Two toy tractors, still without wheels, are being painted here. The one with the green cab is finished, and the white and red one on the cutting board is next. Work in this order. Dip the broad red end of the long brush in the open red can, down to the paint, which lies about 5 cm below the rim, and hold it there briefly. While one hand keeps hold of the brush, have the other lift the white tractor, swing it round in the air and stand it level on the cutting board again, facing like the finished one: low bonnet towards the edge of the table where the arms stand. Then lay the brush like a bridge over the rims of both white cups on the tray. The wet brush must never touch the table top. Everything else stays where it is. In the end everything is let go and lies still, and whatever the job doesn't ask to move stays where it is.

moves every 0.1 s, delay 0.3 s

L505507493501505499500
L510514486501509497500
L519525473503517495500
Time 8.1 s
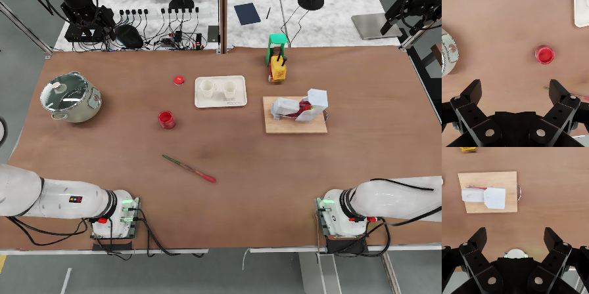C569 R639612388498600497600502497088e636566273 L391620398498600495598501482088e375566285

L526532460504522492500
L530537448505526491500
L531539440506528490500
L531540437506529490495
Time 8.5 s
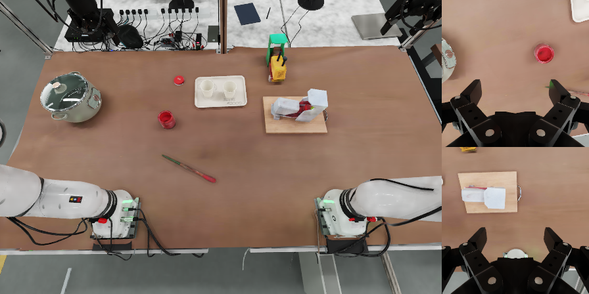C569 R639612388498600497600502497088e636566273 L396629395501600496594497466088e375565278

L531541437506530490495
L531541439506530489494
L531541441507530489500
L530541443507529489500
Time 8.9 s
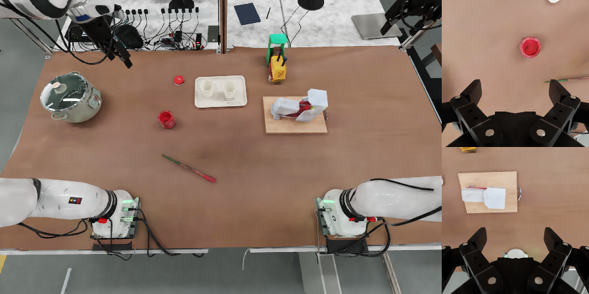C569 R639612388498600497600502497088e636566273 L404640382509600497581492443083e374564267

L530541444507529489500
L530540444506529488500
L531539445506529488500
L531538446507529488495
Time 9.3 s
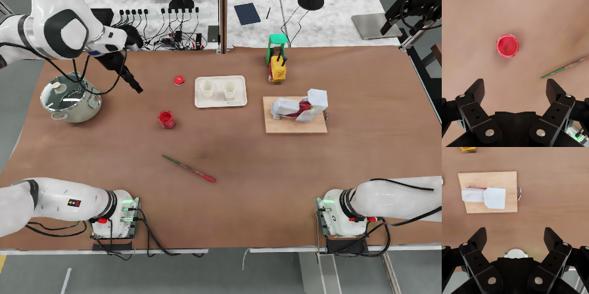C569 R639612388498600497600502497088e636566273 L414654367517598497559488420081e372564255

L531538447507529488495
L531538447507529488494
L530537447506529488500
L530537448506529488500
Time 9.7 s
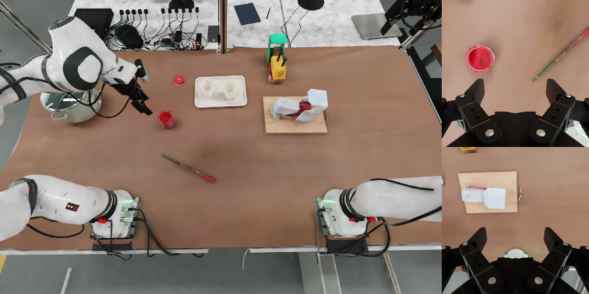C569 R639612388498600497600502497088e636566273 L424668352526596494530486406077e369564249

L531536448506529488500
L531538449506529488500
L532540450506529489500
L531547453505526490500
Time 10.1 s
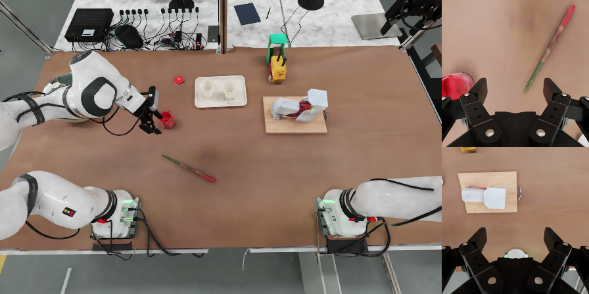C569 R639612388498600497600502497088e636566273 L433682337533594489498489401075e365565248

L530554456505524491500
L526560462503520493495
L523563467502516495495
L517559477501510498495
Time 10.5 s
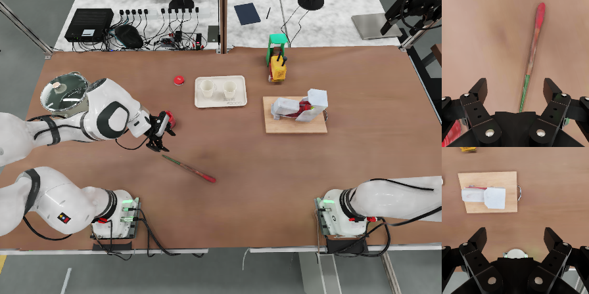C569 R639612388498600497600502497088e636566273 L443694321539590484469496405075e366564253

L514554484501507500500
L511544491501504501500
L512535496
L512526499
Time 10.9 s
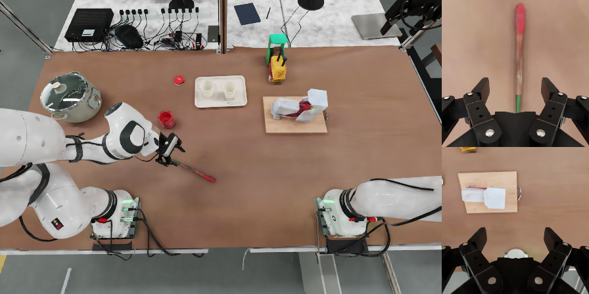C569 R639612388498600497600502497088e636566273 L448713310541589479456499410070e376564266

L511521500
L510517500
L508514500
L507509500
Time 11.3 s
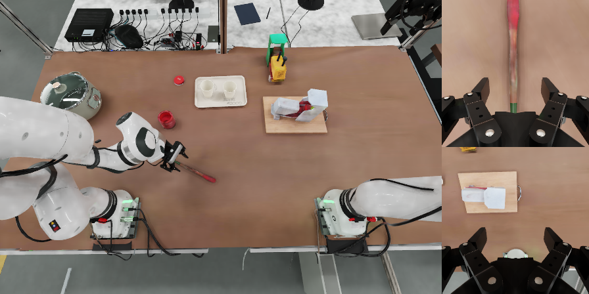C569 R639612388498600497600502497088e636566273 L450720309540589478455498411070e385565272

L506506501
L506503501
L505501502
L505501501
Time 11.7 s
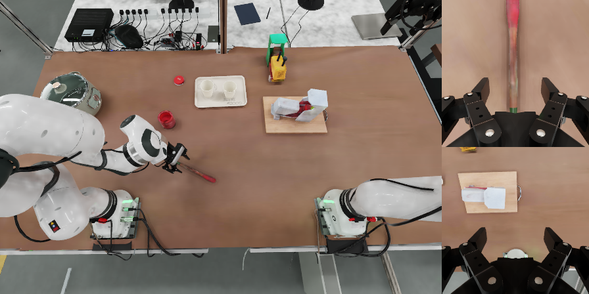C569 R639612388498600497600502497088e636566273 L450724308540589478455498411070e389566275

L505501501
L504501501
L503502500
L501502501
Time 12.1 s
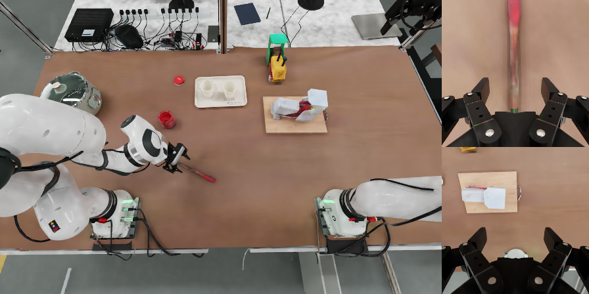C569 R639612388498600497600502497088e636566273 L451723309540589479455499411070e390566275

L500501501
hold
hold
hold
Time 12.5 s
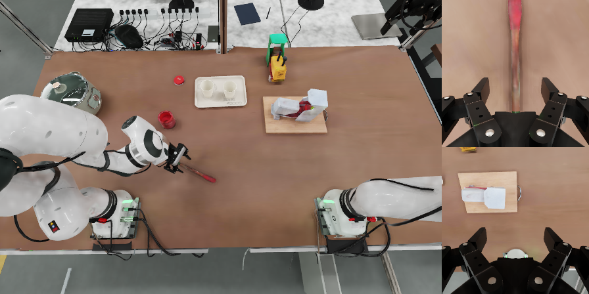C569 R639612388498600497600502497088e636566273 L452724309540589479455499411070e390567275

hold
L500505500
L500510500
L499511500
L499513500
L500513501
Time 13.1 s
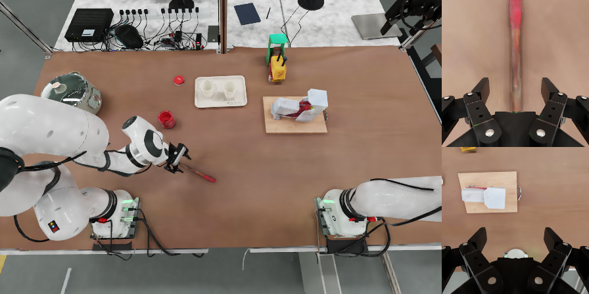C569 R639612388498600497600502497088e636566273 L452725309540589480455500411070e391567276

L501511501
L501511501
L501510501
L501509500
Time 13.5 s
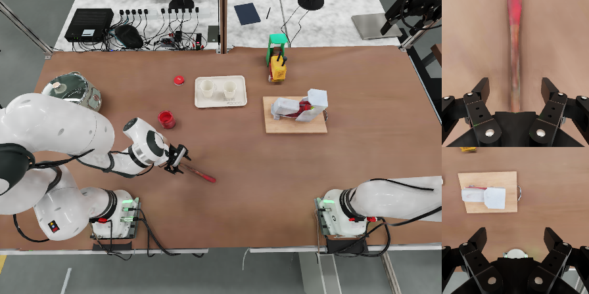C569 R639612388498600497600502497088e636566273 L451728309540589479455500411070e394568278

L501508500
L501505500
L501503500
hold
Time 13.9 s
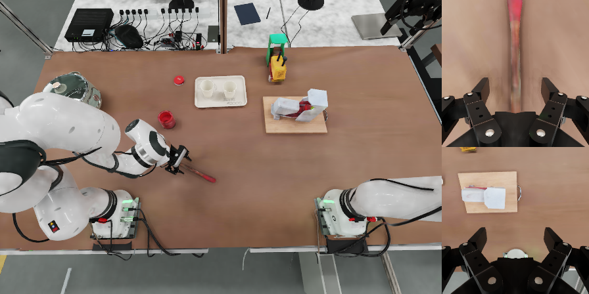C569 R639612388498600497600502497088e636566273 L451731309540589479455499411070e397570280

hold
hold
hold
L500500501500499499460
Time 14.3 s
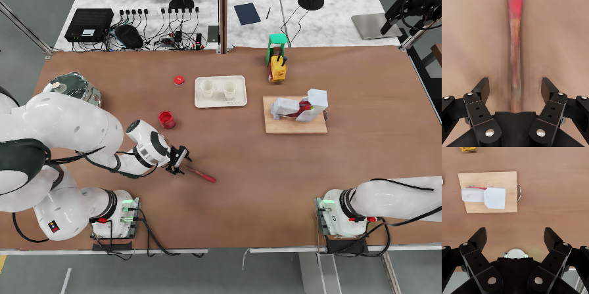C569 R639612388498600497600502497088e636566273 L452731309540589479455499411070e398570281

L500500501500499499460
L500500501500500500460
L499500501500500500460
L499500501500500500464
L499500501500500500470
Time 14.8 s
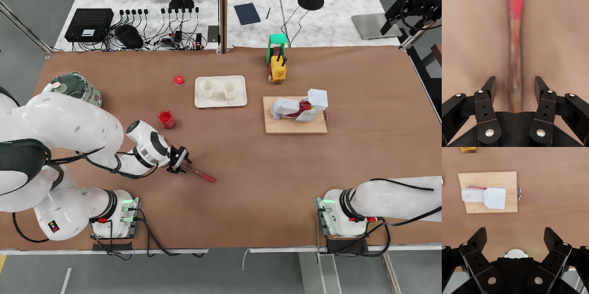C569 R639612388498600497600502497088e636566273 L452731309540589480455500411036e398570281

L499500501500500500484
L499500500500500500487
L500500500500500500487
L500500499500500500487
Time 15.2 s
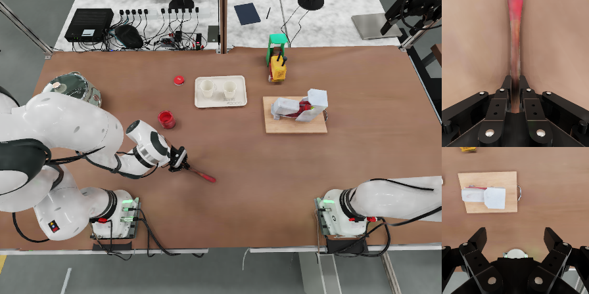C569 R639612388498600497600502497088e636566273 L452731309540589480456500410012e398570281

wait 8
R494507500500505500500 L499489500
R488515500500510500500 L499478500
R478528500500520500500 L498460503500500502490
R468538500501526499500 L497443505501499504490
R459548498501533499500 L491430512503496508490
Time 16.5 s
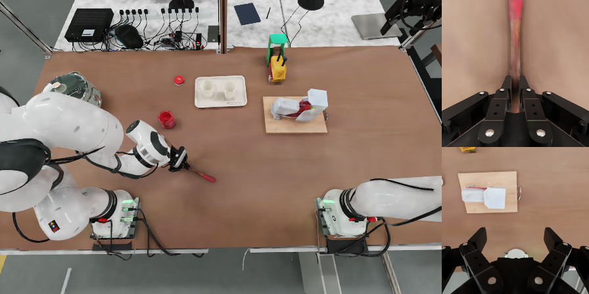C569 R639613388498600497600502494088e636566273 L452731309540589480455500411012e396569280

R453553496501537499500 L485424515504494512490
R452555493502539500500 L479423518505493516490
R452554491502540500500 L475425518505493519490
R453553489502541500500 L472428521505492522490
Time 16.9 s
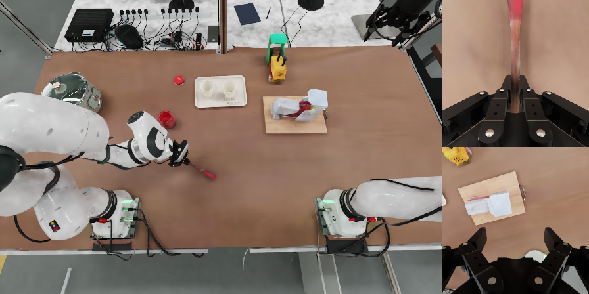C569 R627629390499600497591499459088e634566273 L452716315530594482456497410012e385566271

R453552489502541500500 L472430525506492523490
R453552490502541501500 L474435530506492525490
R453552492502542501500 L475441533507492526490
R453553494502542501500 L475447537507491527490
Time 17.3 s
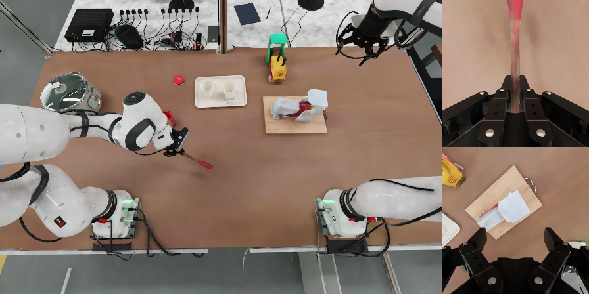C569 R615644390500600497570498429088e632566273 L448698321514598487462493408012e374563260

R453555496502542501500 L475451539507491528490
R455554498501539501500 L475457542507490529490
R457553498501537501500 L476462546507490530490
R465548500501530501500 L477468549507490530490
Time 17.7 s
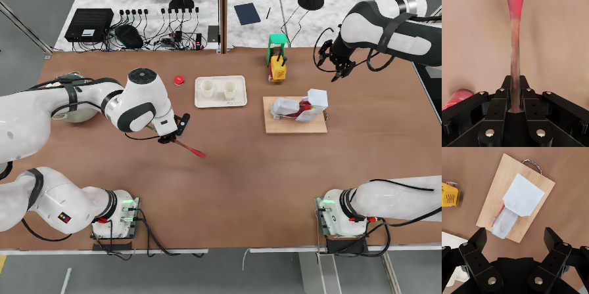C569 R602660388501600499534499406088e630567275 L441681330490599494469491405012e373564256

R472544500501525500500 L478472552507490531490
R482537501501518500500 L478475554507489531490
R489531501501512499500 L478476555507489531490
R495524501501507499500 L478476556508489531490
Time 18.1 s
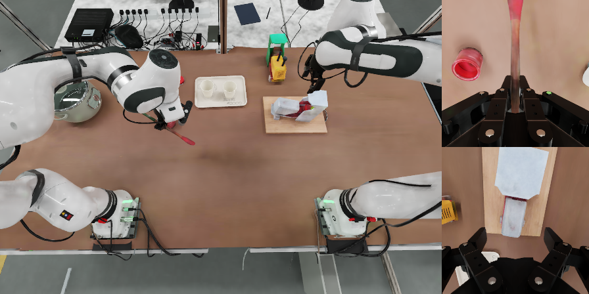C569 R590675387499600499501499400088e628568281 L434671342464593499478490403012e379564264

R498519501502504499500 L477476557509489532490
R499515501502503498500 L478477556510490532490
R500512500502502498500 L479478555510490531490
R500508500 L482484550510491529490
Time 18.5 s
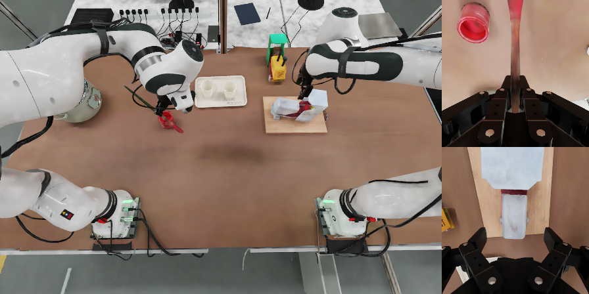C569 R587685387498600498492498400088e627569286 L426665357435576499489490401012e390568282

R499505500 L485490545511492526490
R499502500 L490499535510493521490
L493505526509495516490
L496504517508496512490
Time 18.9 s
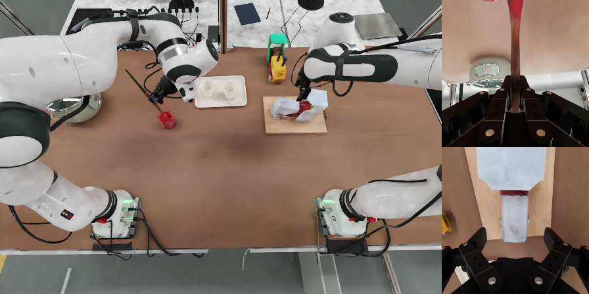C569 R588687387499600498491498400088e627569287 L420664370419558497498492400012e398576296

L496501512508498509490
L497495510508499507490
L496492509508499506490
L497488509508499506490
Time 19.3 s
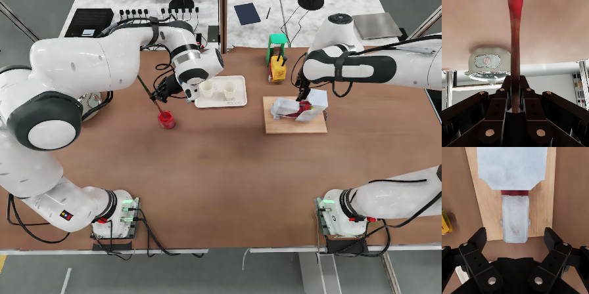C569 R587687388500600499490499400088e627569287 L420671373415553495501492400012e402581303

R502499499 L496487510508500506490
R502499499 L497486510508500506490
R502499499 L497486510508500505490
R502498499 L496486510508500505490
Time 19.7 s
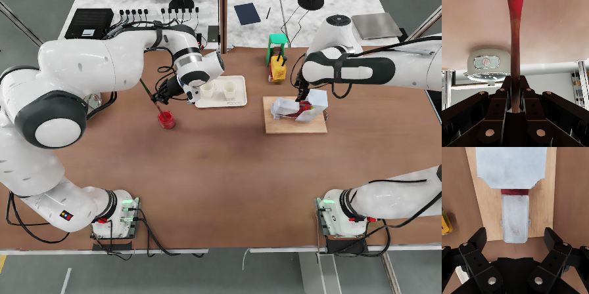C569 R587688388500600500490500400088e627569287 L420672373415552494502492400012e403583304

R501498500 L496486510508500505490
R501498500 L497488507507499505490
R501498500 L498491503504499504490
R501498500 L499494501502499502490
R501499499 L500498501
hold
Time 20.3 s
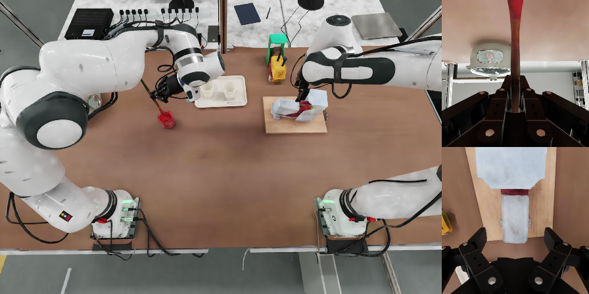C569 R587688388500600500490500400088e627569287 L419669375413549498502499400012e404583304

hold
hold
hold
hold
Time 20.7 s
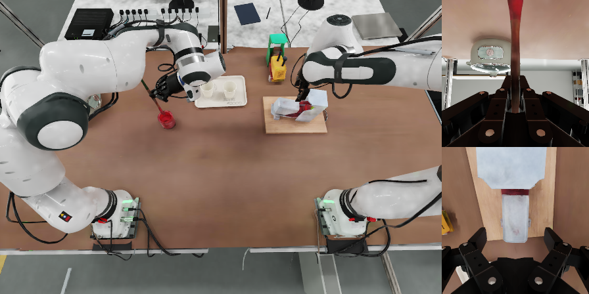C569 R587687387500600500490500400088e627569286 L419669375412548498503500400012e404583304

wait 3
L500503499
L499506499
L499508500
L500510500
L500512500
L500512501
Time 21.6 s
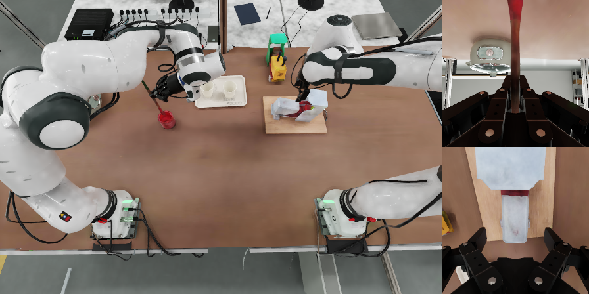C569 R587687387500600500490500400088e627569286 L419670375412548497503500400012e405583304

L500512501
L501513502
L501512502
L501513503
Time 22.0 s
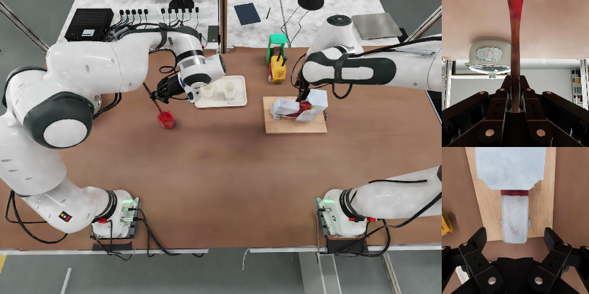C569 R587687387500600500490500400088e627569286 L419672375412547497503499400012e405584305

L501514503
L501513503
L500514503
L500514503
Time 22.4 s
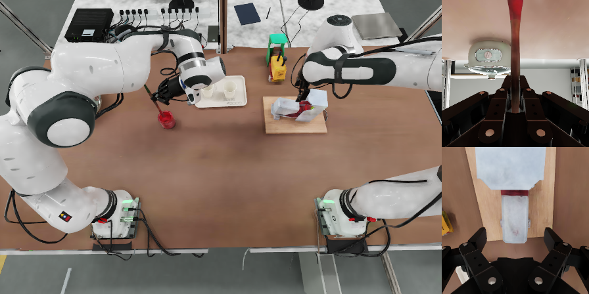C569 R587687387500600500490500400088e627569286 L419674375412547496504499400012e406585306

L500514504
L500514504
L499514504
L499513504
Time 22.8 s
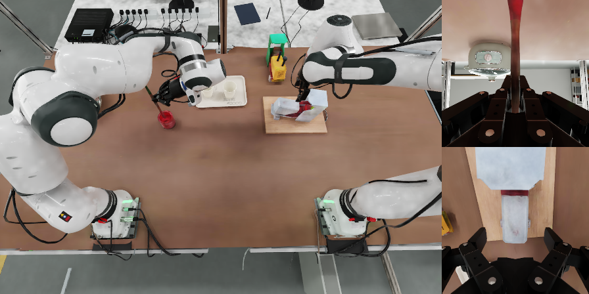C569 R587687387500600500490500400088e627569286 L419677375412547496504499400012e406586307

L499514504
L499514504
L499514503
L499514503
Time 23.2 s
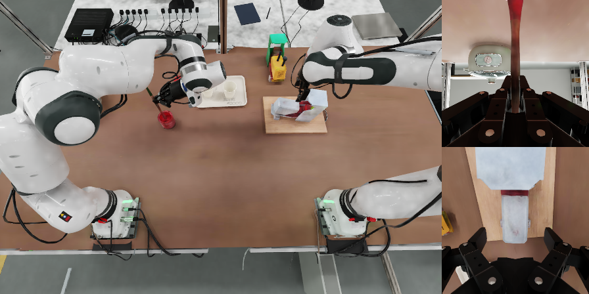C569 R587687387500600500490500400088e627569286 L419679375412547496504499400012e407587308

L499514503
L499513503
L499512503
L499512503
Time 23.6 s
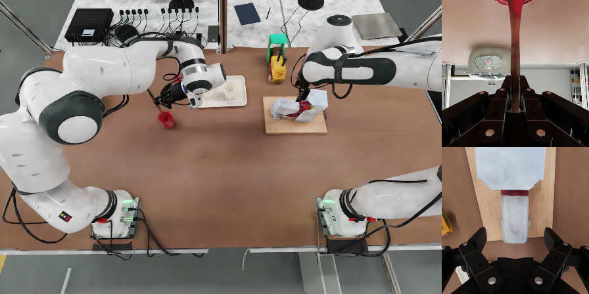C569 R587687387500600500490500400088e627569286 L419682375412547496504499400012e407588308

L499511503
L499511503
L499510503
L499510503
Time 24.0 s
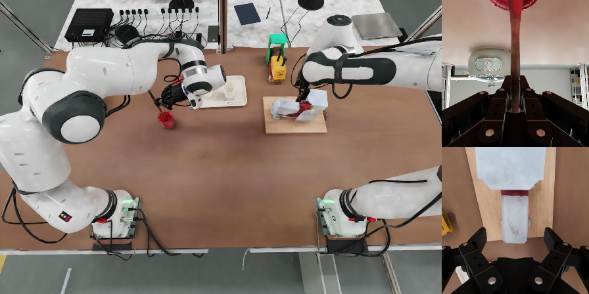C569 R587687387500600500490500400088e627569286 L419684375412547496504499400012e408589309

L499510503
L499510503
L499510503
L499510503
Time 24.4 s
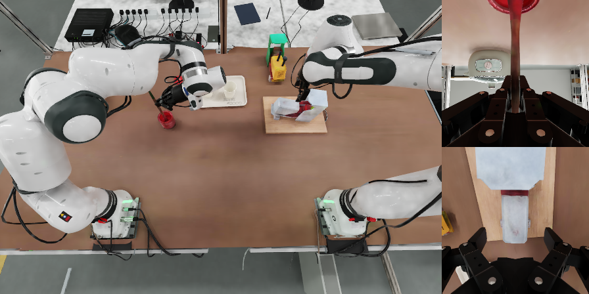C569 R587687387500600500490500400088e627569286 L419686375412547496504499400012e408590310

L499510503
L499511503
L499512503
L499514503
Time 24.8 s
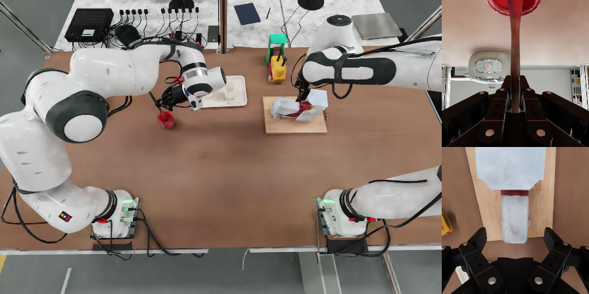C569 R587688387500600500490500400088e627569287 L419686375412546496503499400012e408590310

L499515502
L499516502
L499518502
L499519502
L499519502
L499519502
L499519502
L499519502
L499519502
L499519502
L499519502
L499519502
R500510500 L500519502
R500520500 L500519502
R500535501 L500519502
R500547503 L500519502
R499550504 L500519502
R499549505 L500519502
R499541506 L500510501
R500533507 L500502501
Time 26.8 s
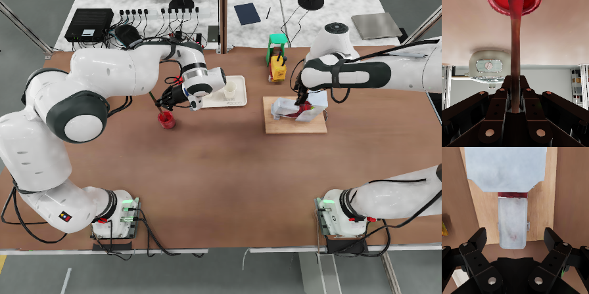C569 R588696386500600500491500400088e626570289 L419686375411546497503499400012e408590310

R500526507 L500491501
R501522506 L500479500
R501518506 L499469499
R501516505 L498463498
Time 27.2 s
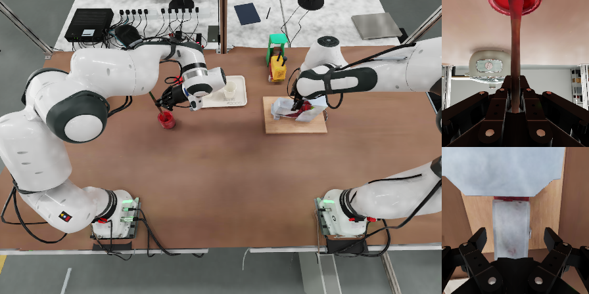C569 R587706386499600499491499400088e626573295 L419686376412546497503499400012e408590310

R501514505 L498466496
R501512505 L498470495499502498490
R501510505 L498475494498502498490
R500509505 L498480494498502499490
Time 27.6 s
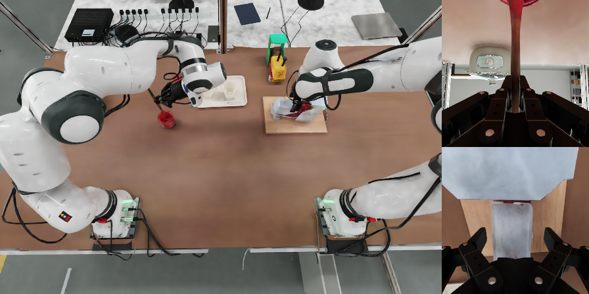C569 R587709386499600499491499400088e625574297 L419679377412547497504501400012e407588308

R500509505 L498483494498502499490
R500508504 L498487494
R499506502 L498487495498502499490
R498503502 L498486495498502499490
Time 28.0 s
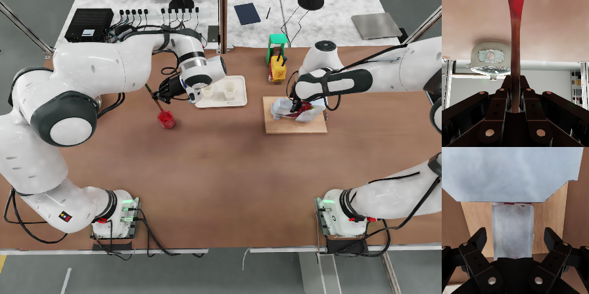C569 R588710387500600499491499400088e625574298 L419673377412547497504502400012e406586306

R498500502 L498485495498502499490
R498498502 L498484495498502498490
R499497502 L498486495498502498490
R500497502500500500460 L498489495
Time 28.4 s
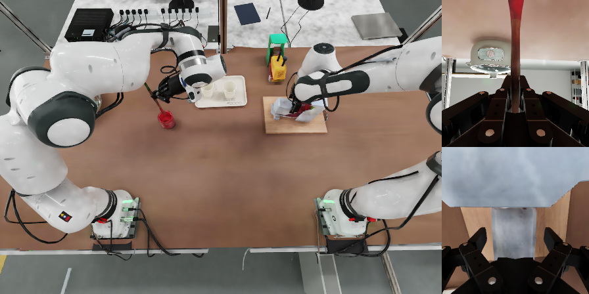C569 R588712387500600500490500400088e625575299 L419671376412547497504501400012e406585305

R500498501500500500460 L498491495
R501499500500500500460 L498493495
R501500499500500500460 L498495495
R501500498499500500460 L497497495
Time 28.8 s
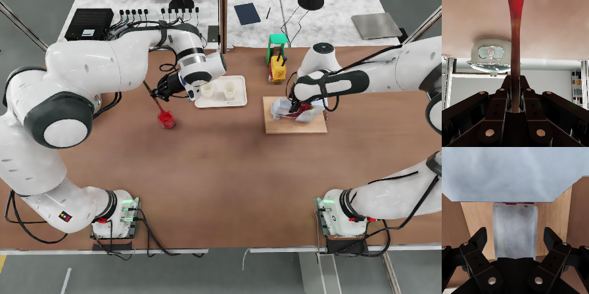C569 R587711388500600500490500400069e625575299 L419669376412548498503501400012e405584305

R501500498499500500460 L497500495
R501500498499500500460 L497502495
L499503497
L500504499
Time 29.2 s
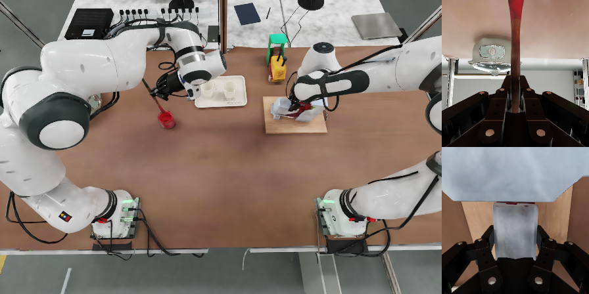C569 R587711388500600500490500400063e625575299 L419667376412548499502500400012e405583304

L501503500
L501503501
L501503502
L501502502
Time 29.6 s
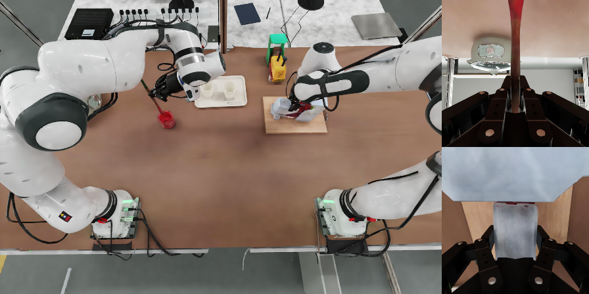C569 R587711388500600500490500400063e625575299 L419667375412547498502499400012e404582303

L501501501
hold
hold
hold
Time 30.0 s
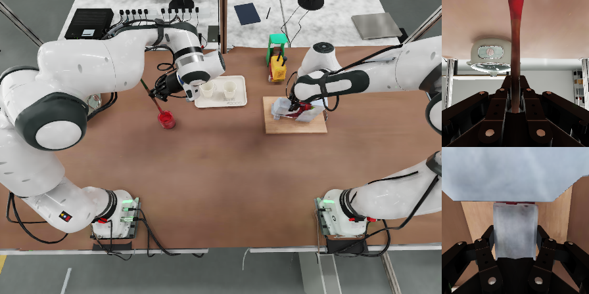C569 R587711388500600500490500400063e625575299 L419668375413548498502499400012e404582303

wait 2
R500490499 L507502505500500496490
R500479499 L514503509500500491490
R500467499501495500490 L525505517500500483490
R499455500502491501490 L534505523499500478490
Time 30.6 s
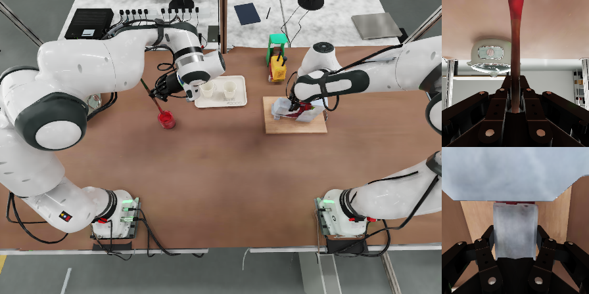C569 R588711387500600499490499401063e625574299 L419668375413549498502499400012e404582303

R498458498502482502490 L541504529498501473490
R498465495502475502490 L545505533498502471490
R499477493502469503490 L547506534498502469490
R499486491502467503490 L547508534498502469490
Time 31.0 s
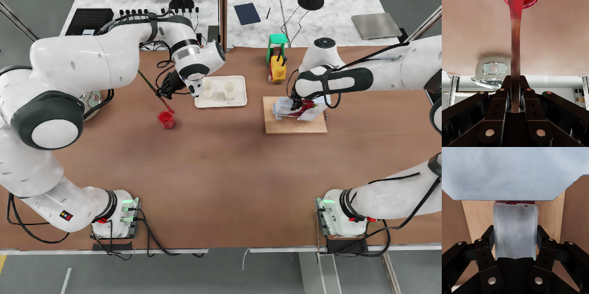C569 R589703386502600497501497400063e625573296 L430671381428569499501500400012e401581304

R501492489502465503490 L547509534498502469490
R503493488502465502490 L547509534497503469490
R503492489503465503490 L548510533497503469490
R504490490503465503490 L548510533497503470490
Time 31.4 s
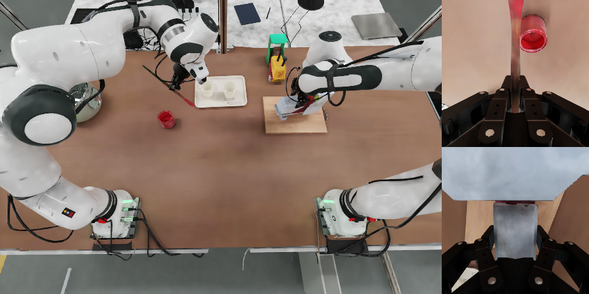C569 R590701384502600497536496407063e626571292 L444674391456590500500500400012e397581305

R504489492504465503490 L549512534498503470490
R505489493504465503490 L550514534498503470490
R505489494505465503490 L552518535497504469490
R505490495505465504490 L552521535497504469490
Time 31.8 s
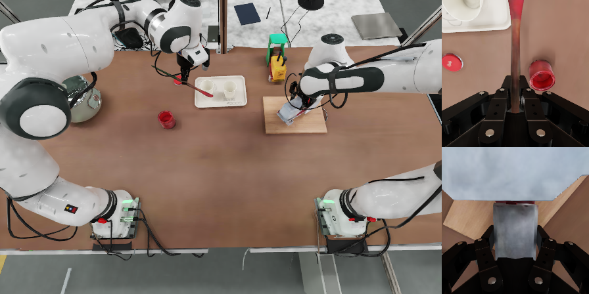C569 R592701382502600495564495423063e627571290 L456674399484599500498500400012e393581308

R506490496505465504490 L553526537497504470490
R506490497505465503490 L554530538497504470490
R507490498505467503490 L552537536497504474490
R506491499505468503490 L550543534497503478490
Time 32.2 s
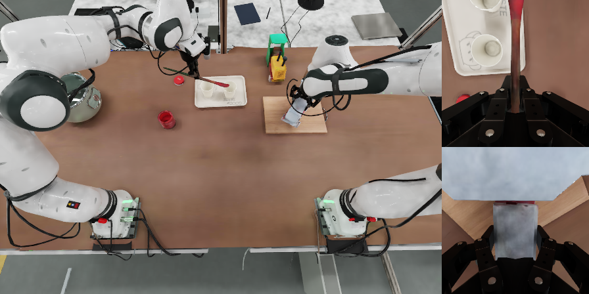C569 R595701379502600495587496451063e627570288 L471677408517599500496501400012e390584313

R505492500505473503490 L542544528498503484490
R504493501505477503490 L536543523498503489490
R502495502505482503490 L528537517498503493490
R502498503505485503490 L522532514498503496490
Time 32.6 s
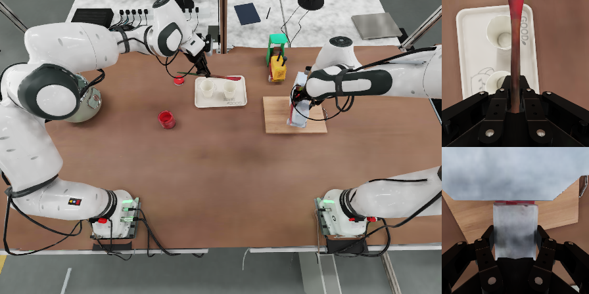C569 R598701378503600495599497483063e628569286 L483687416539592499495501400012e389593322

R500501503505490503490 L518526511499502497490
R499505504505494503490 L517524509
R498506505505497503490 L515522507
R498507506505498503490 L513521506
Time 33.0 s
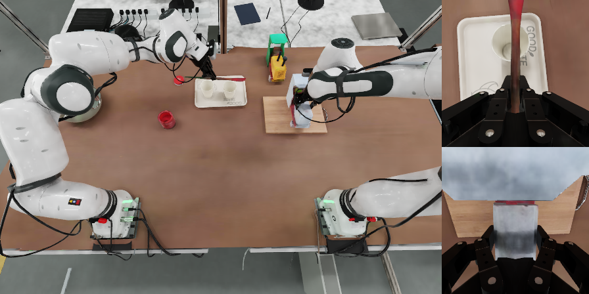C569 R599702377503600495600497500063e628569286 L487695420544590498495500400012e390601328

R497504507505499503490 L511518506500503500490
R497502508505499503490 L509516506500503500490
R497499509505499502490 L507514505500503501490
R497498509504499502490 L506514504500503501490
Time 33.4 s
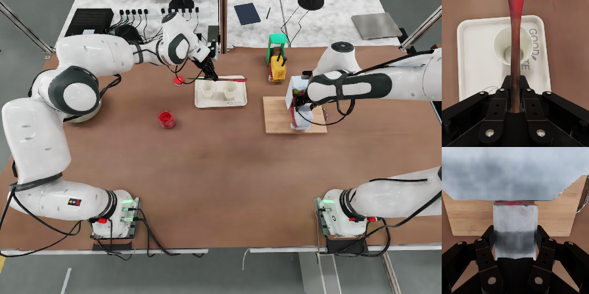C569 R600705376502600496600498502063e628569286 L489697421545589497496499400012e391603329

R497497509504500502490 L506514504500503501490
R497497509504500502490 L506514503500503501490
R497498507504500502490 L505513503
R498499504503500502490 L504509503
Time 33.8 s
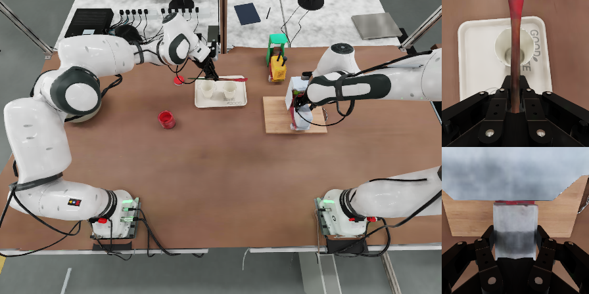C569 R599705377502600497600498502063e628569287 L490698421545589497495500400012e392605330

L501503503
L498498503
L497496501
R500498499 L496496500
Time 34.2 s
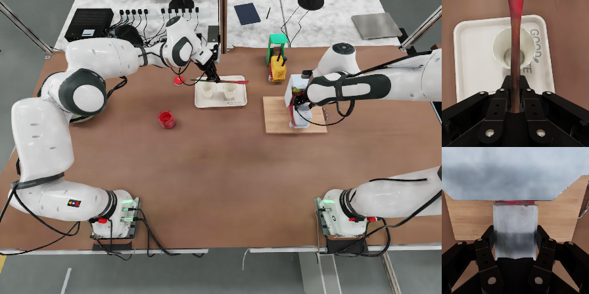C569 R599705379500600500600500502063e628569287 L492702421545589496493499400012e394608331

R500498499 L497498498
R500498499 L497499497
R500498499 L498499497
R500498499 L498499497
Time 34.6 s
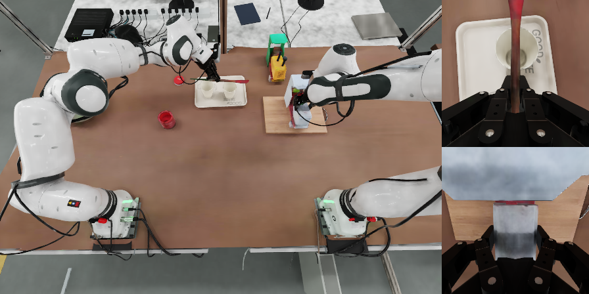C569 R599705379500600500600500502063e628569287 L492701423545589497493500400012e394609331

R500498499 L498499497
R500498499 L498499497
R500498499 L498499497
L498499497
L498499497
L498499497
L498499498
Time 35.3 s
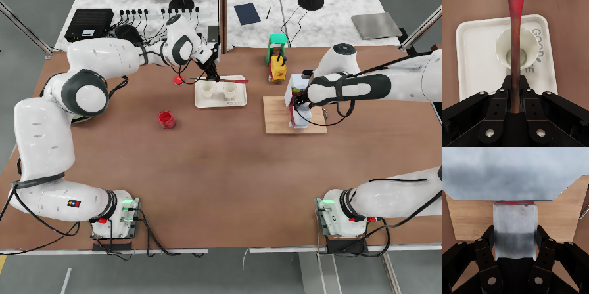C569 R599705379500600500600500502063e628569286 L492701422545589497493500400012e394608331

hold
hold
hold
hold
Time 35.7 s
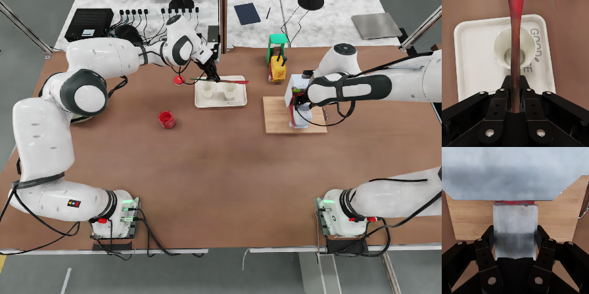C569 R599705378500600500600500502063e628569286 L491701421544590496493500400012e394608331

hold
L502500501
L502500501
R500505500 L502500501
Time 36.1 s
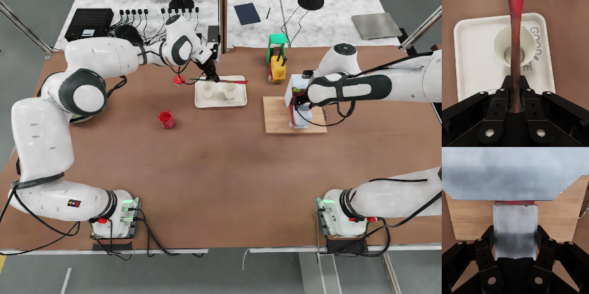C569 R599705378500600500600500502063e628569286 L491701422544590496493499400012e393607331

R500509500 L502500501
R500510500 L502500501
R499512502 L502500501
R499514503 L502500501
R499513504 L501500502
R499515505 L501501502
R499515505 L501501502
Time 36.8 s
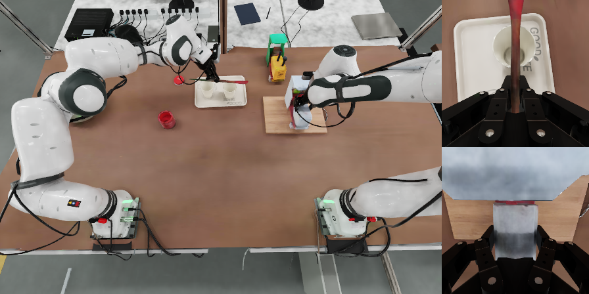C569 R599706377500600500600500502063e628569286 L491701421544590496493499400012e393607331

R499515505
R499515505
R499512506
R499510506
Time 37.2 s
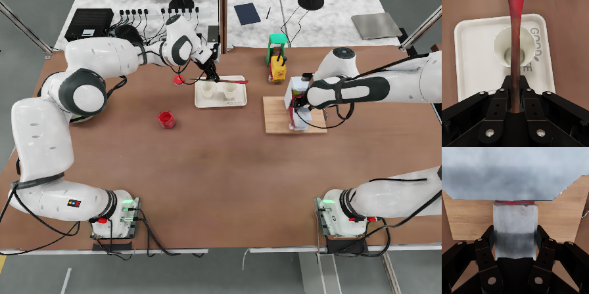C569 R599708377499600500600501502063e628569287 L491701422544590496493499400012e393607331

R500509506
R500508506
R500508506500499499524
R500507505500499499524
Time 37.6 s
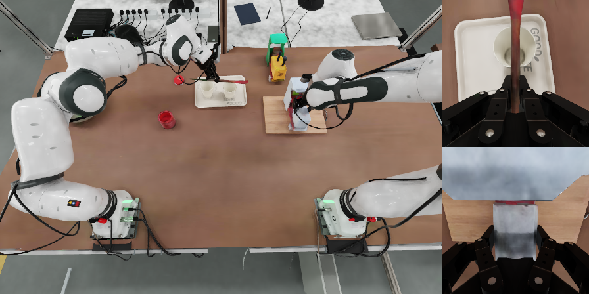C569 R599709377499600500600501502063e628570288 L491701422544590496493499400012e393607331

R500505505500499499524
R501503505500499499518
R501502503
R502502501
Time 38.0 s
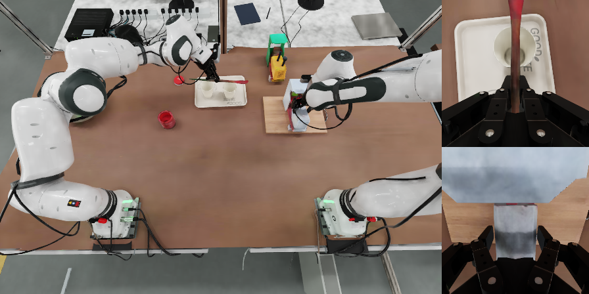C569 R599710378499600500600501502083e628570289 L491701422544590496493499400012e393607331

R501502500
hold
hold
hold
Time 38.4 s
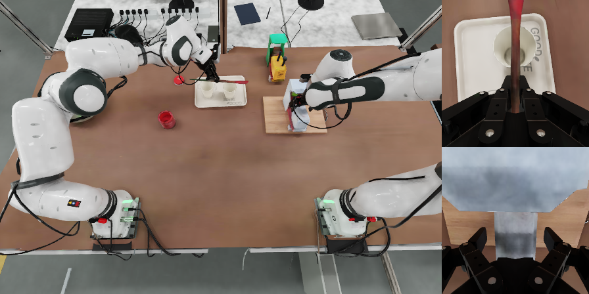C569 R599711379499600500600501503087e628571290 L491701422544590496493499400012e393608331

hold
hold
hold
hold
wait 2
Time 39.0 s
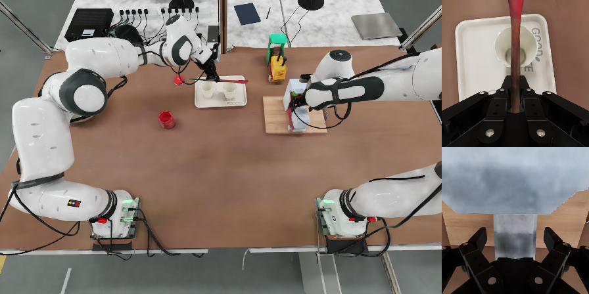C569 R599711379500600500600500503087e628571291 L491701422544590497493500400012e393608331

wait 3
R500490499 L500504499
R501481499 L500509499
R501467499 L500513499
R502455497 L500515500
R502458496 L501512501
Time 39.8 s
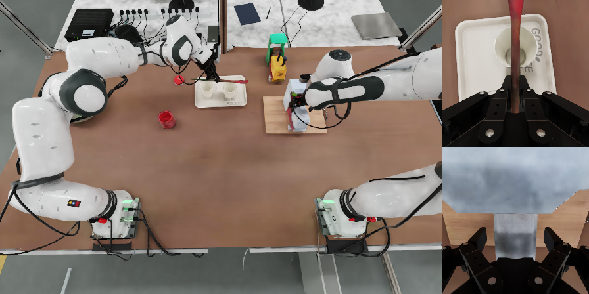C569 R599710379500600499600500503087e628570290 L491702422544590496493499400012e394608331

R504455492 L501510502
R506455488 L501508502
R507456486 L501507502
R507457486500500503500 L501506502
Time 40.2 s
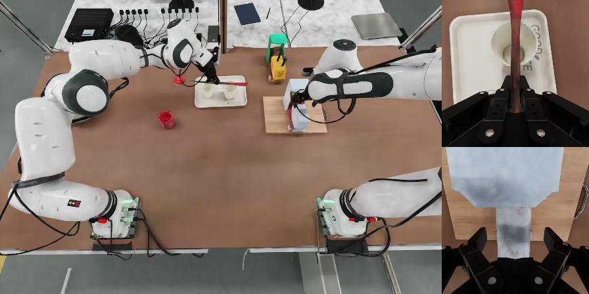C569 R600699380502600500600498503087e628569284 L491706421544590495493498400012e394610332

R506462487500499504500 L501505502
R504468488500499504500 L500504502
R502474490500498504500 L500504502
R499483492500498504500 L500503502
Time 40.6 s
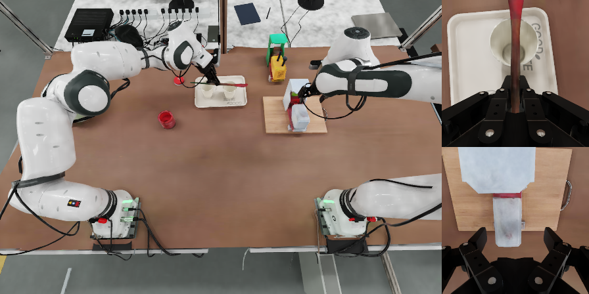C569 R603687377504600500600496501087e629567275 L491707421544590495494498400012e394611333

R498486493499498505500 L500503502
R497488493499498505500 L500503502
R498488494499498505500 L500502502
R498487494500498505500 L500502502
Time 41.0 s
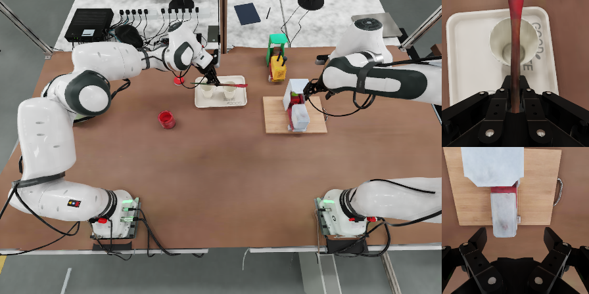C569 R605681376504600500600496501087e630566269 L491708421544590495494498400012e394611333

R497487494500498505500 L500502502
R497486493500498505500 L500503502
R497488493500498505500 L499503501
R496491494500498505500 L499502501
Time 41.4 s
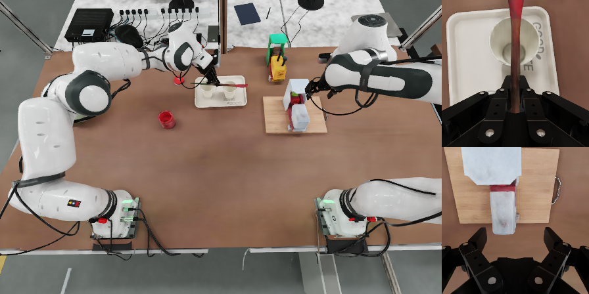C569 R606679375504600500600496501087e630566267 L491708422545589496494499400012e394611333

R496493495500498505500
R495496495499498505500
R495497495499498505500
R495497495499498505500 L499500500500500500521
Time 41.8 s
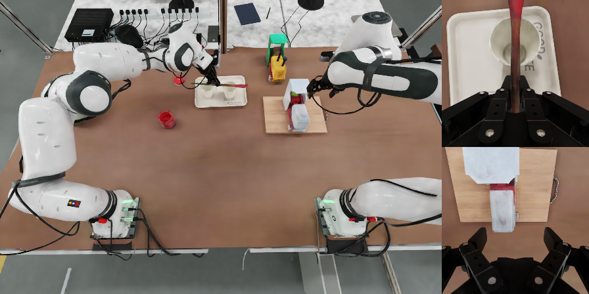C569 R606677375504600500600496501087e630566266 L492709422545589496493499400012e394612333

R494496496500498505500 L500499500500500500521
R496496496500498503500 L500499500500500500521
R499497497 L500499499500500500512
R500499497
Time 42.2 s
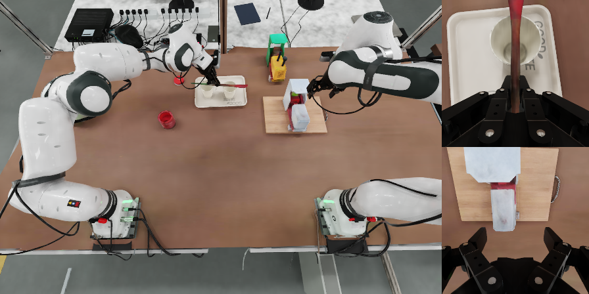C569 R605676374501600499600499502087e630566265 L491709422544590497493500400027e394612333

R501501498
R501502498
R502503498
R501502499
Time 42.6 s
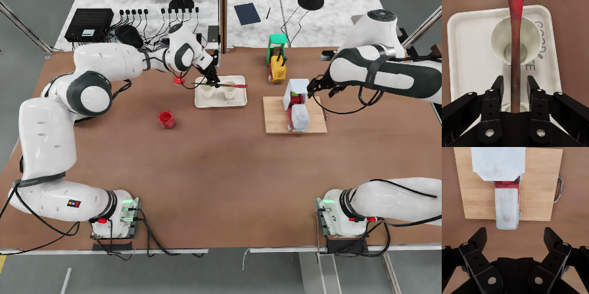C569 R605675374500600500600500503087e631566264 L491709422544590497493500400033e394612333

hold
hold
hold
hold
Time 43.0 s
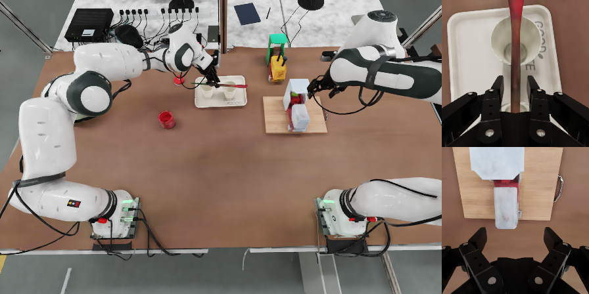C569 R605676374500600499600500503087e631566264 L491709422544590497493500400033e394612333

hold
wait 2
L499489499
L499479499
L495462499
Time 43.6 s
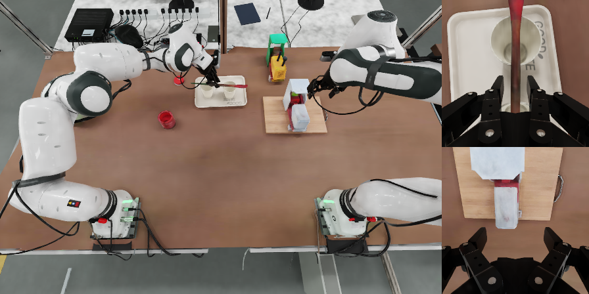C569 R605676374500600499600500503087e630566264 L491709422544590497493500400033e394611332

L491447498
L485439496
L479437494497500500500
L478444493496499500500
L480454492496499500500
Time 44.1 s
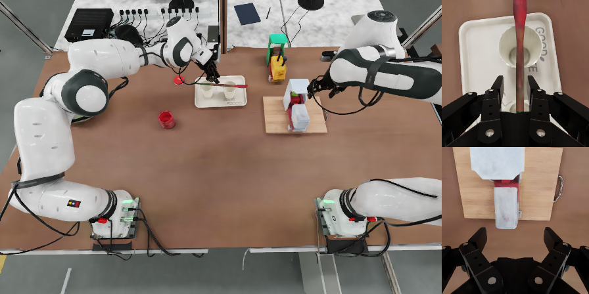C569 R605676374500600499600500503087e630566264 L491697424544590499492503400033e393606330

L486473490496499500500
L492489489495500500500
L496499488495500500500
L498502489495499499500
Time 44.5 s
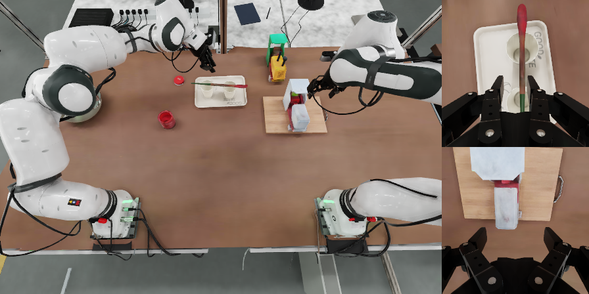C569 R605676374500600500600500503087e630566264 L486681425544590500493504400033e391600327

L498502491496499499500
L498500492496499499500
L497499494497499499500
L497499496
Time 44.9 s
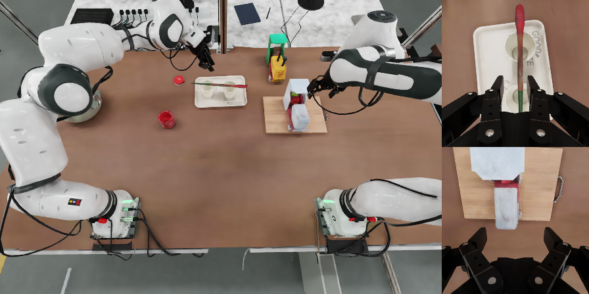C569 R605676374500600500600500503087e630566264 L485681424544590499492503400033e390598326

L498499497
L499499498
hold
hold
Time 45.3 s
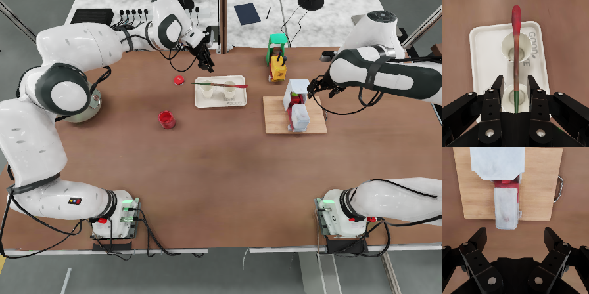C569 R605676374500600500600500503087e630566264 L485681423545589497493500400033e389598327

hold
hold
hold
hold
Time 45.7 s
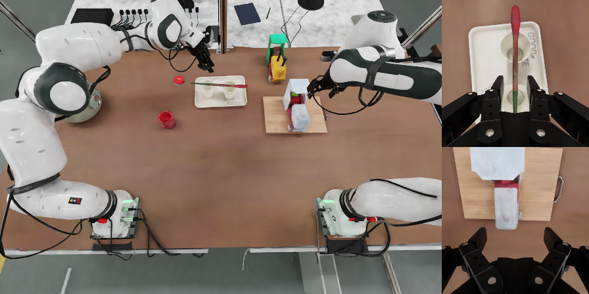C569 R605676374500600500600500503087e630566264 L485681422545589497493500400033e389598326

hold
hold
hold
hold
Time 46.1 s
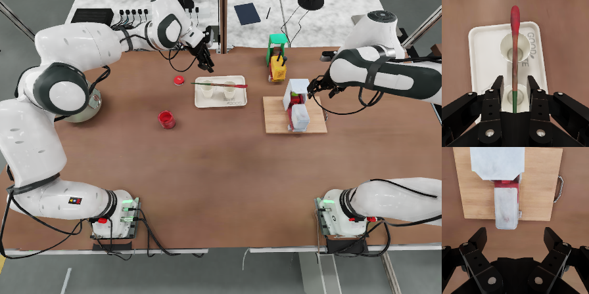C569 R605676374500600500600500503087e630566264 L485681422545589497493500400033e388598326

hold
hold
hold
hold
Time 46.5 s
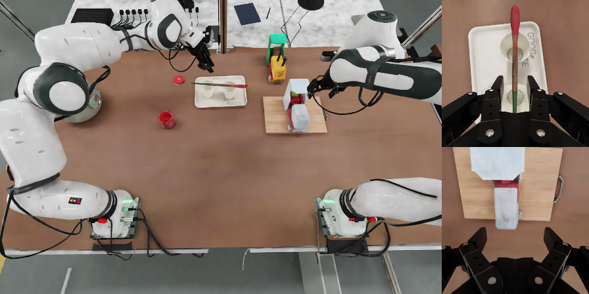C569 R605676374500600500600500503087e630566264 L485681422545589497493500400033e388598326

hold
hold
hold
hold
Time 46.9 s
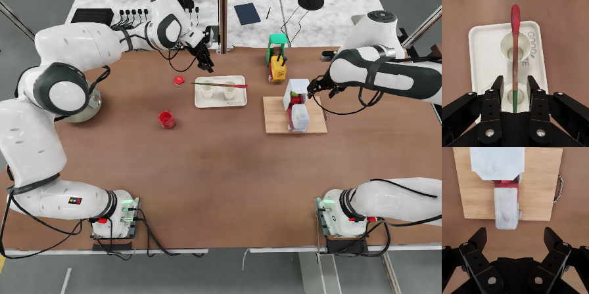C569 R605676374500600500600500503087e630566264 L484681422545589497493500400033e388598326

done
